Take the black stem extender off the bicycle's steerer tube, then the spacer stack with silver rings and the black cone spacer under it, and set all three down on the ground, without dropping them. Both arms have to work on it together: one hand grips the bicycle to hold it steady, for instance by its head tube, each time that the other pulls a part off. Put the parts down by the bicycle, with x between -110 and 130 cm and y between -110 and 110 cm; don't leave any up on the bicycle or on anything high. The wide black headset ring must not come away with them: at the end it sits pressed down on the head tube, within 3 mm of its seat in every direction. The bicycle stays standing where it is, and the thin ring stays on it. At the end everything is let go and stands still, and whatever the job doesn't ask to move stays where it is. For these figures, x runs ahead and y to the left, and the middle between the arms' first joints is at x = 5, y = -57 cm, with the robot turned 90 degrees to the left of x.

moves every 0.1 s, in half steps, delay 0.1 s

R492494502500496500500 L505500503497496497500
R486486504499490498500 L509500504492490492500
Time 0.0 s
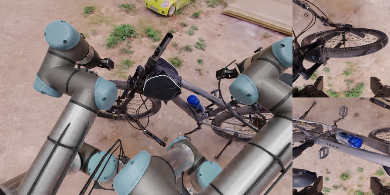C557 R593636365502589546400497509088 L450633377504587548400499509088

R470470510499478498500 L523500509483480484500
R455454516501466496500 L532498512475470475500
R432432524500450494500 L546498519464458466500
R414416528500438492500 L555498523456450458500
R397404533500428492500 L565498527449442453500
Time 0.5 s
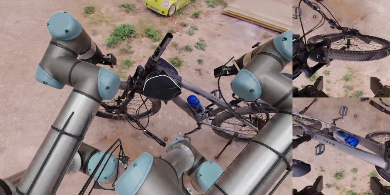C557 R588631366497589546400499496088 L454633378508591540400509497088

R387396535499422490500 L569498528446438450500
R380394537499418490500 L572496529443436449500
R376394538499416490500 L572496531443436447500
R372396539499414490500 L572496531443434447500
R370400540499414490500 L574494532442434445500
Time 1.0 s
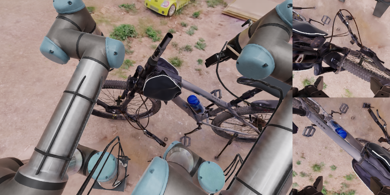C557 R571616372484590542410504457088 L465633382523596518412529462088

R368404540499414490500 L574494532442434445500
R366406541499414490500 L574494532442434445500
R364410541499414490500 L574494532442434445500
R364412541499414490500 L573492533441434447500
R364418541499414490500 L573492533441434447500
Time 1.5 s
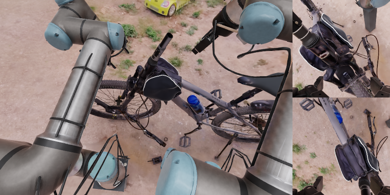C557 R551601378472591531438508422088 L476632387547588502441533426088

R366422541499416490500 L573492535443436447500
R377434536499424490500 L566492532448440450500
R391442532500432492500 L561494530451446453500
R411456525500446494500 L550496524459456463500
R431466520500458494500 L538496519468466471500
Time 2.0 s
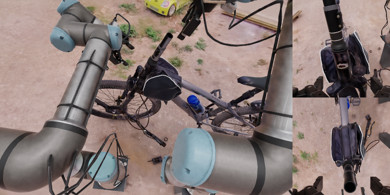C557 R532590384466593518476510404088 L487631391569573498477520405088

R454478514501474496500 L526498512478478481500
R473488507499484498500 L515500509487486489500
R485494504499492498500 L507500504492492494500
R492498502 L503500503497496497500
hold
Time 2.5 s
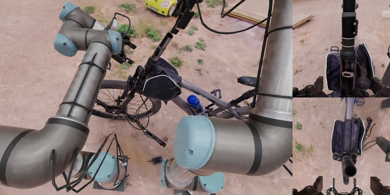C557 R526587386466593513490510401088 L490631393576565499490510401088

hold
hold
hold
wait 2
R502510493501500502492 L517506494
R503522489501500502492 L534512489
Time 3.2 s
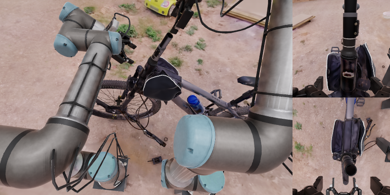C557 R525587386466593513490510401088 L490631394576565499490510401088

R498548486501500502474 L567528480500500500488
R492570486500500500474 L592542474500500500488
R485576491500500500471 L599552476500500500481
R481574497500500500473 L599560483500500500481
R482562501500500500485 L579552488500500500492
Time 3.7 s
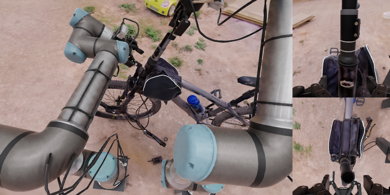C557 R524594385466593513490510401064 L500636391576565499491510401076

R484550502500502500490 L562544492500500500493
R490534503 L540528494
R494520502 L524518496
R496510501 L514510498
R498506501 L506504500
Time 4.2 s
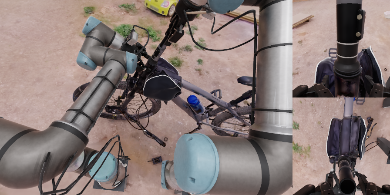C557 R522601385466593513490510401052 L509642390576565499491510401068

L504502499
hold
hold
hold
hold
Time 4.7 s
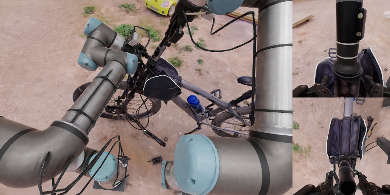C557 R522602385466593513490510401052 L510642390576565499491510401068

hold
R499498498500498500460 L498498501
R498498499500496500460 L496496501
R498498499500496500460 L496496501500498500460
L496496501500498500460
R498500501500498500462 L498496501502498499460
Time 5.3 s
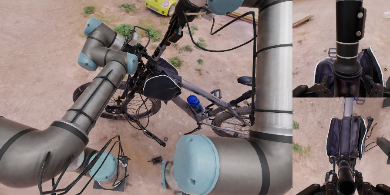C557 R522601385466593513491510401034 L510642390576565499491509401068

R498500501500500500471
R500500500500500500471 L500498500502500499460
R500500500500500500471 L500498500502500499460
L500498500500500500460
L500498500500500500460
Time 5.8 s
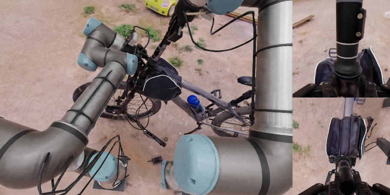C557 R522601385466593512491510401029 L509642390576565500491510401049

R504490499
R506480498
R510468497
R514460496
R517454494
R519450493
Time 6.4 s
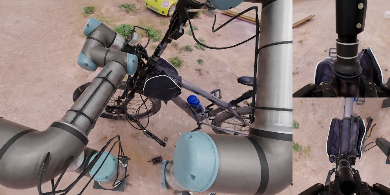C557 R523598384466593512491510401029 L509642390576565500491510401049

R521448493
R521446493
R517458494
R512470497
R508484498
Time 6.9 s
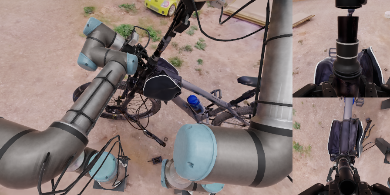C557 R525591383466593512491510401029 L509642390576565500491510401049

R504492499
R502496499
hold
hold
hold
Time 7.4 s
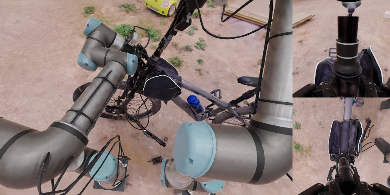C557 R526589383466593512491510401029 L509642390576565500491510401049

hold
R514502490
R528506480499500498490
R562512453498500494490
R592516431498500492490
R628524405495502489490
R654532384495502487490
R671540371494502485490
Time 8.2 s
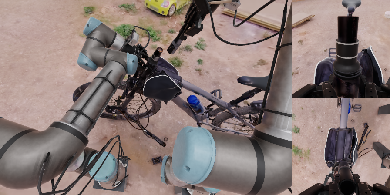C557 R537591376469594512491509401029 L509642390576565500491510401049

R681548362494500485490
R684556357494500485490
R685564355494500485490
R684572355492500486490
R682580356492500486490
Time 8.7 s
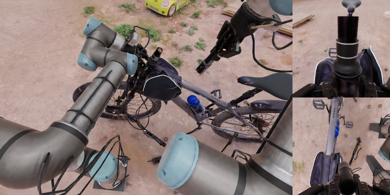C557 R565598356476597509491508401029 L509642390576565500491510401049

R678590359492500486490
R676598359494500485490
R671610363494500485490
R668618366495500487490
R662630369495500487490
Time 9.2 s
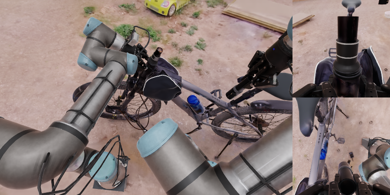C557 R592611335484599506492505400029 L509642390576565500491510401049

R659638372495502487490
R652650376495502489490
R646658379495502489490
R638668386495500489490
R632678389495500489490
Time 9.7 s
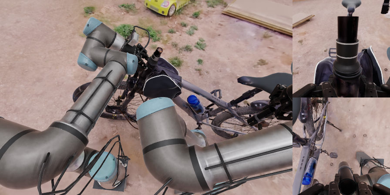C557 R616632317491599504491503400029 L509642390576565500491510401049

R622688398496500491490
R615694402496500491490
R604704409496500493490
R598710415496500493490
R587716422497500495490
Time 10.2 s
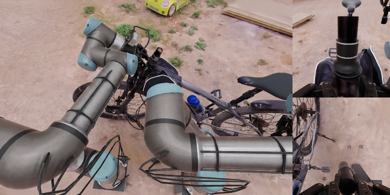C557 R636660302496600502491502400029 L509642390576565500491510401049

R580722428497500495490
R570726434
R563730440
R554734447497500497490
R548736453
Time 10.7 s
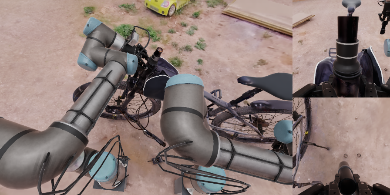C557 R648693291498600501491501400029 L509642390576565500491510401049

R539740459
R532740463
R525742469
R518742473
R514742476
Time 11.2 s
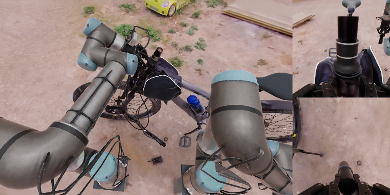C557 R656729285500600500491500400029 L509642390576565500491510401049

R510742477
R509744479
R507744480
R507744480
R507744480
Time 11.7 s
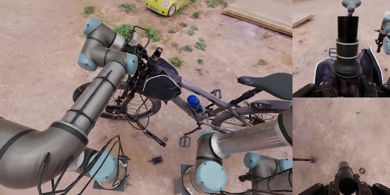C557 R659766281499600500491500400029 L509642390576565500491510401049

R509744479
R509744479
R510730481
R508716483
R505676486
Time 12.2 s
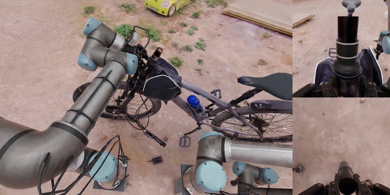C557 R661802278499600500491500400029 L509642390576565500491510401049

R503640489
R500602494
R499574496
R499546498
R499528498
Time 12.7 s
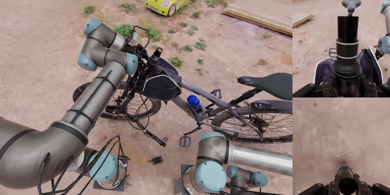C557 R662823276499600500491500400029 L509642390576565500491510401049

R499514498
R499506498
hold
hold
hold
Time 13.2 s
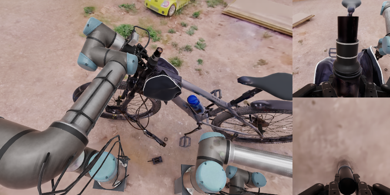C557 R662825276499600500491500400029 L509642390576565500491510401049

hold
R498498501499500498523
R498498501499500498523
R497482503500500500523
R495464505500500500523
R494422508500500500519
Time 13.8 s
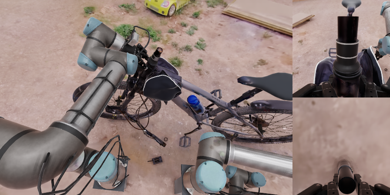C557 R662825276500600500491500400041 L509642390576565500491510401049

R492384510
R489336515
R486300518
R483274521
R479260524
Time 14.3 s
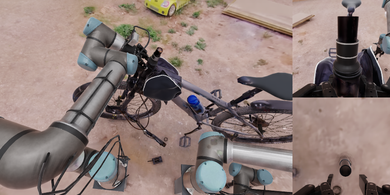C557 R661806277500600500491500400052 L509642390576565500491510401049

R477254524
R475250525
R474250525
R474250525
R472248526
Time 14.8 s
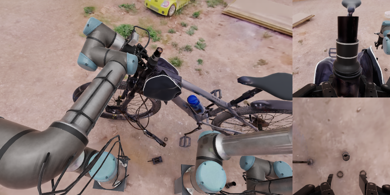C557 R659769280500600500491500400052 L509642390576565500491510401049

R472248528
R468248529
R467246531
R460246535501500502500
R453246541
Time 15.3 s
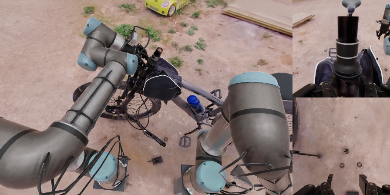C557 R655731284500600500491500400052 L509642390576565500491510401049

R444248546
R437250551503500503500
R428256556
R421260562503500505500
R411266571503500505500
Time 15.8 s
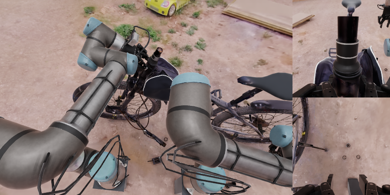C557 R648694291499600500491500400052 L509642390576565500491510401049

R402270575503500505500
R392278584502500508500
R382284588502500508500
R372294597503500510500
R363302602504500509500
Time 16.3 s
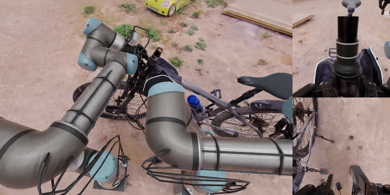C557 R634660302495600501491501400052 L509642390576565500491510401049

R351316609504500509500
R343326613505500511500
R333340620505500511500
R327350623505500513500
R318364628505498513500
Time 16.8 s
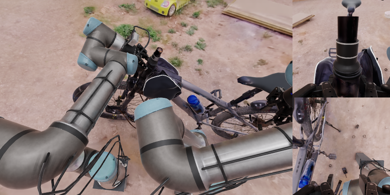C557 R613632319490599504491503400052 L509642390576565500491510401049

R313376631506498515500
R305390633506498515500
R302402636506500515500
R296414638504500515500
R295424640505500517500
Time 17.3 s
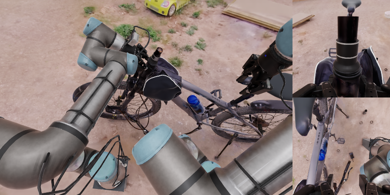C557 R586614340483598507492505401052 L509642390576565500491510401049

R291436641505500517500
R289444643506498517500
R287454644506498517500
R285462644506498517500
R285474643506500517500
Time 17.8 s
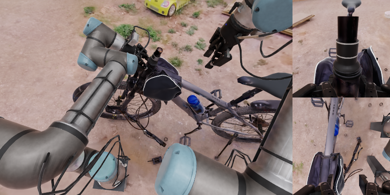C557 R556605362475596509491508401052 L509642390576565500491510401049

R286486640506500517500
R308522620506500515500
R332554599503500512500
R368584571502500508500
R397608549
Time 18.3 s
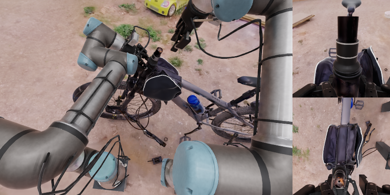C557 R527606382468594513491510401052 L509642390576565500491510401049

R425608530
R443604519
R459584511
R470564506
R482540503
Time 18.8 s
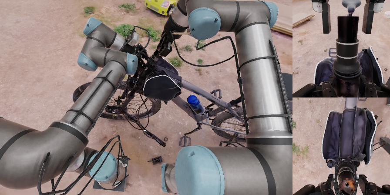C557 R515621388466593513491510401052 L509642390576565500491510401049

R489524499
R493512498
R495504497
R497502497
hold
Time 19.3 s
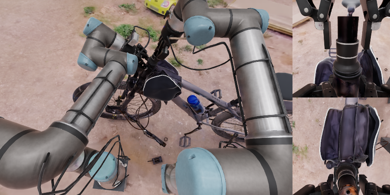C557 R514625388466593513491510401052 L509642390576565500491510401049

hold
hold
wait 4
R501500502500500500460
R501500502500500500460
R501500502500500500460
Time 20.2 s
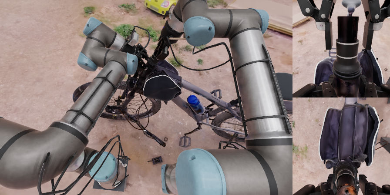C557 R513625388466593513491510401052 L509642390576565500491510401049

hold
R501500502500500500462
R501500502500500500464
R502492499500500500464
R506482498500500500464
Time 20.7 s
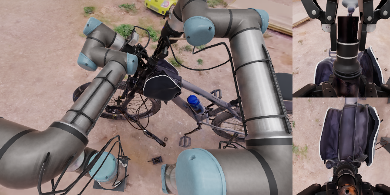C557 R513625388466593513491510401036 L509642390576565500491510401049

R510472497
R512464497
R513458495
R515456494
R515454494
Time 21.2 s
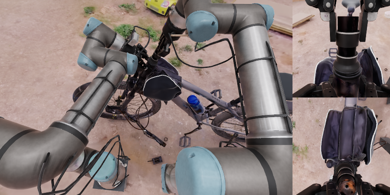C557 R515621388466593512491510401036 L509642390576565500491510401049

R517454494
R517454494
R517452494
R517452494
R517450494
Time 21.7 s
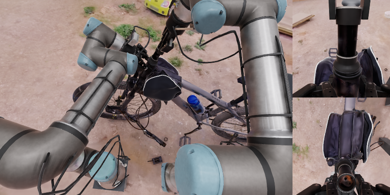C557 R517614387466593512491510401036 L509642390576565500491510401049

R513462495
R510474497
R506484498
R502492499
R502496499
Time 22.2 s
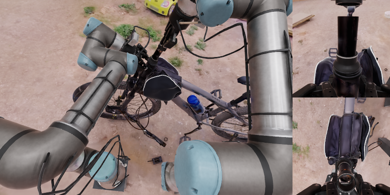C557 R519609386466593512491510401036 L509642390576565500491510401049

hold
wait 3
R512500491
R526500481
R559502456499500496490
R590502433496500493490
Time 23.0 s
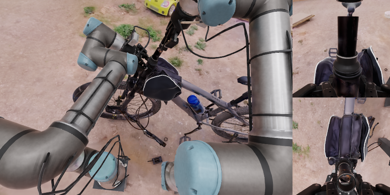C557 R521609385466593513491510401036 L509642390576565500491510401049

R627504407495500489490
R657504387495500487490
R675508372494500485490
R686512363494500485490
R691520360494500485490
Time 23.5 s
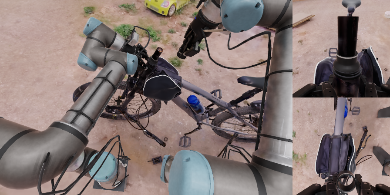C557 R540609372471595511491509401036 L509642390576565500491510401049

R693526359492500486490
R691536360492500486490
R691542360492500486490
R689552360493500487490
R689560360495502487490
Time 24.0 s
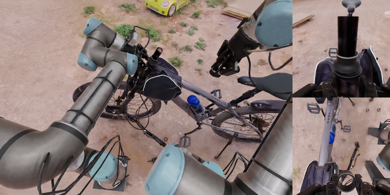C557 R570613351479597508492507401036 L509642390576565500491510401049

R686572363495502487490
R684580365495502487490
R681594368493500487490
R678602373493500487490
R673616377493500487490
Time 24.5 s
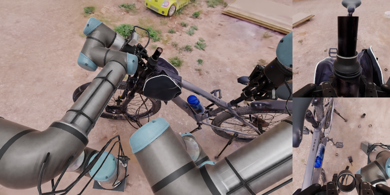C557 R599623331486599506491505400036 L509642390576565500491510401049

R669626380495500489490
R662640386495500489490
R658650391496500491490
R649662397496500491490
R642672403496500491490
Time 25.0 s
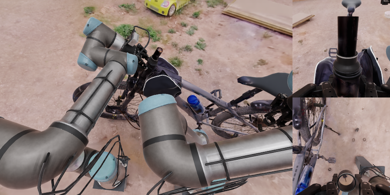C557 R624643314493600503491503400036 L509642390576565500491510401049

R634682412496500493490
R627690417496500493490
R617700426497500495490
R610706430497500495490
R600712439
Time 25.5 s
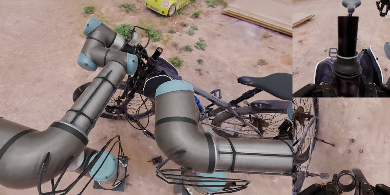C557 R645670301497600501491501400036 L509642390576565500491510401049

R591718445497500497490
R583722452
R576726458499500496490
R567730464
R560732468
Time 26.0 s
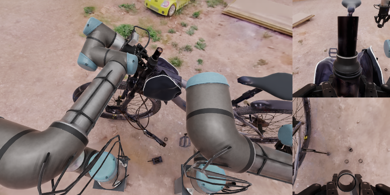C557 R660702293499600500491500400036 L509642390576565500491510401049

R551734474
R546736480
R541738483
R538740486
R536740489
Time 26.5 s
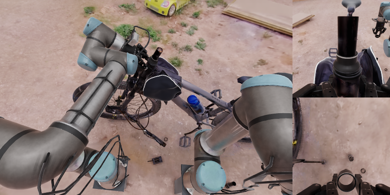C557 R669738289500600500491500400036 L509642390576565500491510401049

R534740489
R533740491
R535740491
R535742491
R534742489
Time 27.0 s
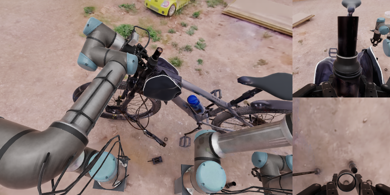C557 R675773287500600500491500400036 L509642390576565500491510401049

R534742489
R534742489
R535742491
R535742491
R533726491
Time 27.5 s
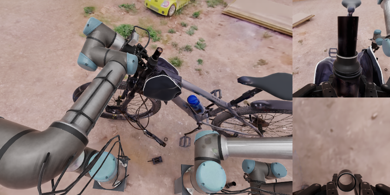C557 R681810286500600500491500400036 L509642390576565500491510401049

R529712492
R523672492
R517636494
R509598496
R504572499
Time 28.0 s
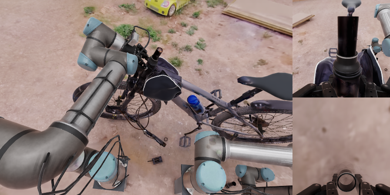C557 R686838284500600500491500400036 L509642390576565500491510401049

R502546499
R500528500
R498516501
R498508501
R498504501
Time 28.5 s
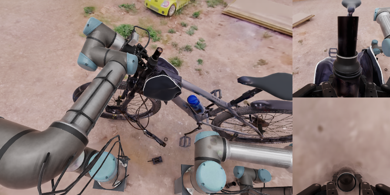C557 R687845284500600500491500400036 L509642390576565500491510401049

hold
hold
hold
hold
R500498500500502500516
R500498500500502500516
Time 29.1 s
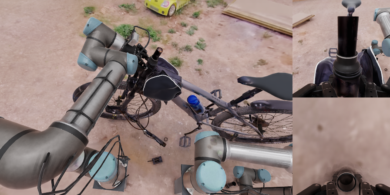C557 R686846284500600500491500400036 L509642390576565500491510401049

R498482501500502500516
R494464502500500500516
R488420503500500500515
R481384505
R473336507
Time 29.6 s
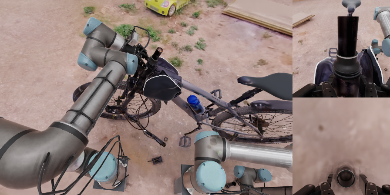C557 R686842284500600500491500400052 L509642390576565500491510401049

R465302509
R462276512
R458262513
R456254513
R454250512
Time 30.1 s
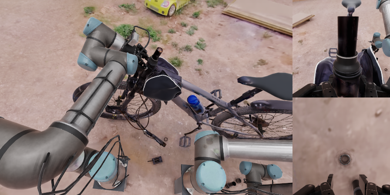C557 R681812286500600500491500400052 L509642390576565500491510401049

R452250513
R452250513
R450250513
R450250513
R450250513
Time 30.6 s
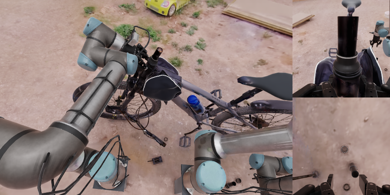C557 R675774287500600500491500400052 L509642390576565500491510401049

R450250513
R448250515
R446250516
R441250521
R438250524
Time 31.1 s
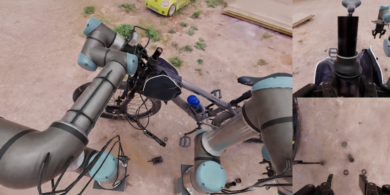C557 R668736289500600500491500400052 L509642390576565500491510401049

R431252528
R424254534501500502500
R415258541
R408262544501500504500
R400266553
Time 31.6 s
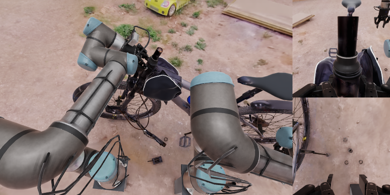C557 R658699294499600500491500400052 L509642390576565500491510401049

R393270557502498506500
R383278566502498506500
R374284570502498508500
R363292579504500507500
R357300585504500509500
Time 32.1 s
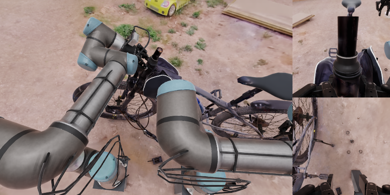C557 R643665303496600501491501400052 L509642390576565500491510401049

R348310591504500509500
R341320597504500509500
R333332603505498511500
R326342609505498511500
R319356615505498511500
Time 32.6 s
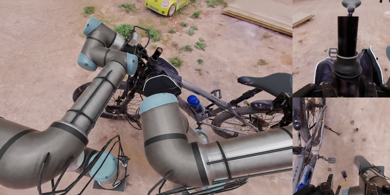C557 R620637317491600504491503400052 L509642390576565500491510401049

R314366619504498514500
R307380624504500514500
R304390627504500515500
R298404631506500515500
R297414633506500515500
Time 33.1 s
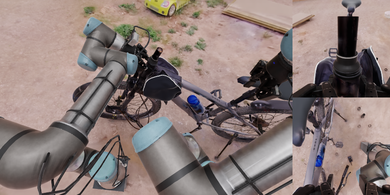C557 R593617336485599506491505400052 L509642390576565500491510401049

R294426636506498515500
R290436637506498517500
R289446642506498517500
R287454642506498517500
R285464644506498517500
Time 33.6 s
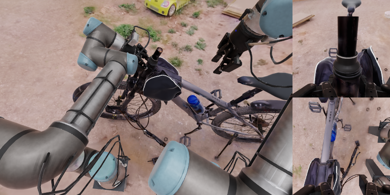C557 R563607357477597509491507401052 L509642390576565500491510401049

R285470644506498517500
R292492639506498515500
R299512633504500515500
R331550606503500512500
R362580581503500510500
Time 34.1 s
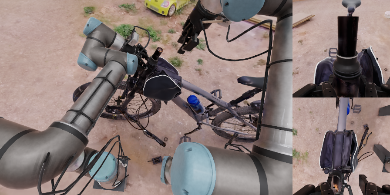C557 R532604378469594512491509401052 L509642390576565500491510401049

R394604554
R419620538
R438616524
R451610517
R464586511
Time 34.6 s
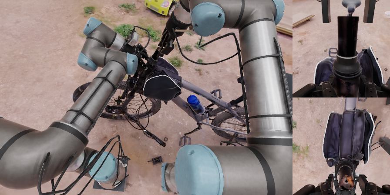C557 R516618387466593513491510401052 L509642390576565500491510401049

R475566507
R485544504
R490526503
R496514501
R498506499
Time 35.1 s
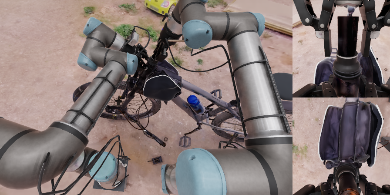C557 R512628389466593513491510401052 L509642390576565500491510401049

hold
hold
hold
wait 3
R501500502500500500460
R501502502500500500460
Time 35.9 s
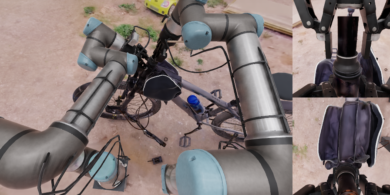C557 R512628388466593513491510401052 L509642390576565500491510401049

R501502502500500500460
hold
R501502502500500500462
R500502500500500500464
R502492499500500500464
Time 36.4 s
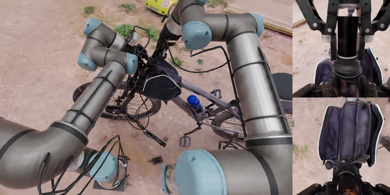C557 R512628389466593513491510401036 L509642390576565500491510401049

R506482498500500500464
R509468496
R513458495
R517450494
R517448494
R519446493
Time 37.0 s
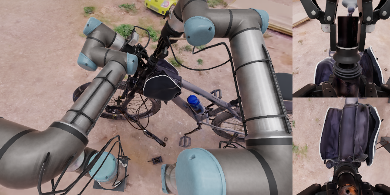C557 R514624388466593513491510401036 L509642390576565500491510401049

R517446494
R519446493
R519446493
R518446491
R518446491
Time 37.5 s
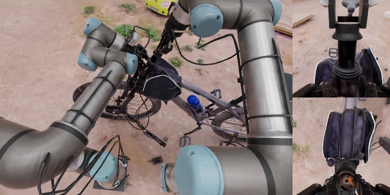C557 R516617387466593513491510401036 L509642390576565500491510401049

R518446491
R518444491
R515456494
R509468496
R505480497
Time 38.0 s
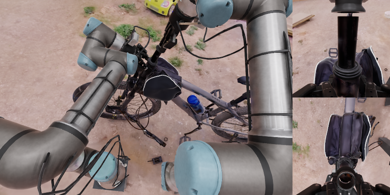C557 R519609386466593513491510401036 L509642390576565500491510401049

R501488498
R499494498
R500496500
hold
hold
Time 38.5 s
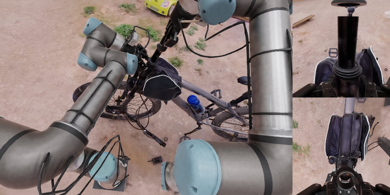C557 R519608386466593513491510401036 L509642390576565500491510401049

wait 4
R514500490499500498490
R526500481
R563502455497500495490
R592502433496500493490
R630504404495500489490
R656506385495500487490
R675510370494500485490
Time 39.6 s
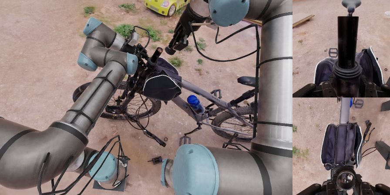C557 R530607379468594512491509401036 L509642390576565500491510401049

R685514361494500485490
R690522358494500485490
R692528355494502485490
R692536355494502485490
R690544356494502485490
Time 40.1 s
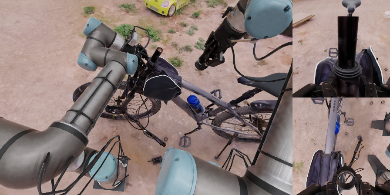C557 R559610359476597509491507401036 L509642390576565500491510401049

R688554356494500485490
R686562357492500486490
R682572358493500487490
R681580360493500487490
R677592363495500487490
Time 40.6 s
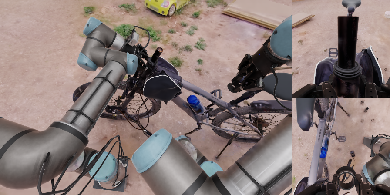C557 R588618338484598507491505401036 L509642390576565500491510401049

R674602366495500487490
R669616370495500489490
R665626372495500489490
R658638376495502489490
R653648380495502489490
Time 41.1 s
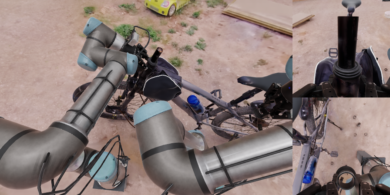C557 R614633319490599504492503400036 L509642390576565500491510401049

R646658386496502491490
R639668390496500491490
R631678398496500493490
R623686402496500493490
R615696408496500493490
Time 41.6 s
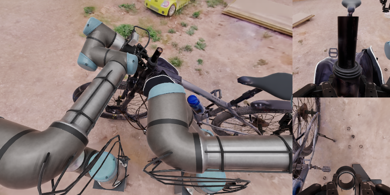C557 R637657302495600502491502400036 L509642390576565500491510401049

R608702414497500495490
R597710421
R591714427497500497490
R582720433
R575722439499500496490
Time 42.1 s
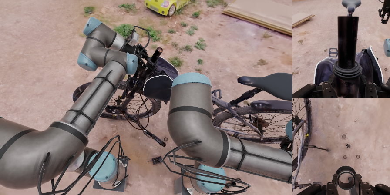C557 R654687290498600501491501400036 L509642390576565500491510401049

R566726446
R560730451
R552732455
R546734461
R540736465
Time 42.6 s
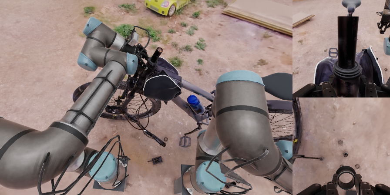C557 R665722281500600500491500400036 L509642390576565500491510401049

R537738468
R536738470
R534740471
R532740471
R532740471
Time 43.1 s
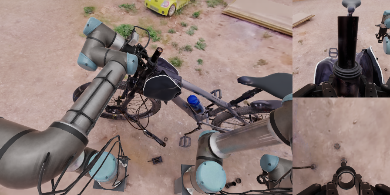C557 R672757276500600500491500400036 L509642390576565500491510401049

R534738471
R534740471
R534740471
R534740471
R534740473
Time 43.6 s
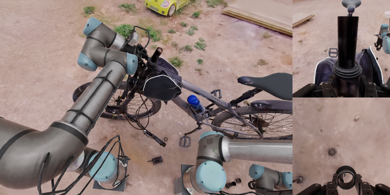C557 R678793271500600500491500400036 L509642390576565500491510401049

R534740473
R532724473
R531710475
R524670479
R519636485
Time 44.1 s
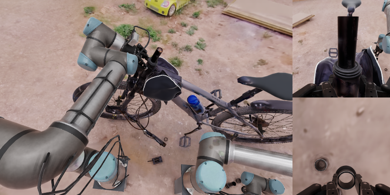C557 R683828267500600500491500400036 L509642390576565500491510401049

R510598489
R507572494
R503544497
R501526498
R500514500
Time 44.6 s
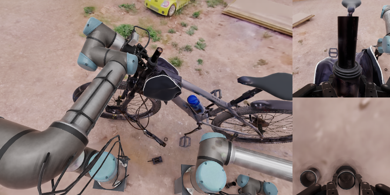C557 R685842266500600500491500400036 L509642390576565500491510401049

R500506500
hold
hold
hold
hold
R500500500499500498517 L498498501500500500523
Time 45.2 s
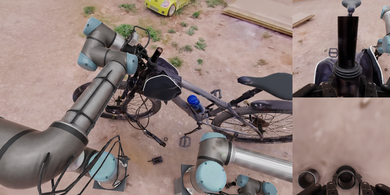C557 R685844265500600500491500400036 L509642390576565500491510401049

R500500500499500498517 L498498501500500500523
R498482501500500500517 L488488501500500500523
R498466501500500500517 L476478502500500500523
R498426501500500500514 L457462501500500500516
R500388500 L440450501
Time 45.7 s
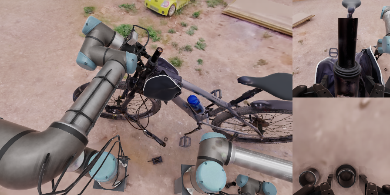C557 R685842266500600500491500400053 L508641390576565500491510401071

R500352500 L428438500
R500328500 L419432500
R500320500 L425438499
R498318501 L434444499
R498346501 L452462498
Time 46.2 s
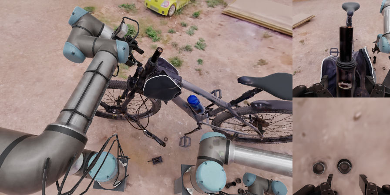C557 R685821265500600500491500400052 L498632390576565500491510401072

R498374501 L471476499
R498416501 L484488500
R498448501 L492494500
R498472501
R498484501
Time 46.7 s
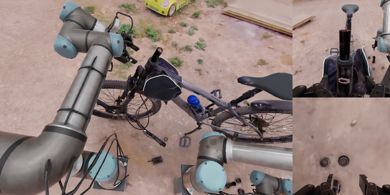C557 R685804265500600500491500400052 L493628390576565500491510401072

R500492500
hold
hold
R500506500
R500506500
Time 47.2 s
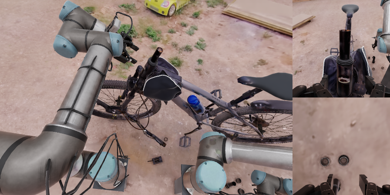C557 R685802266500600500491500400052 L493628390576565500491510401072

R500506500
R502504499
hold
hold
hold
hold
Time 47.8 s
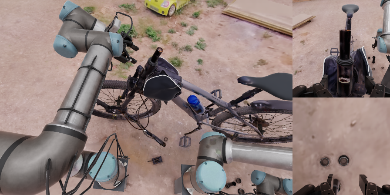C557 R685802265500600500491500400052 L493628390576565500491510401072

hold
hold
hold
hold
hold
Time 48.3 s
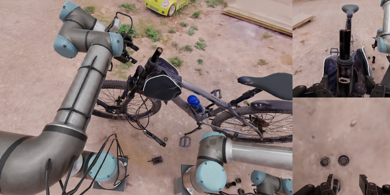C557 R685802265500600500491500400052 L493628390576565500491510401072

hold
hold
hold
hold
hold
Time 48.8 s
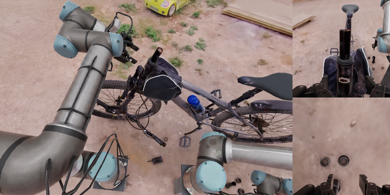C557 R685802265500600500491500400052 L493628390576565500491510401072

done
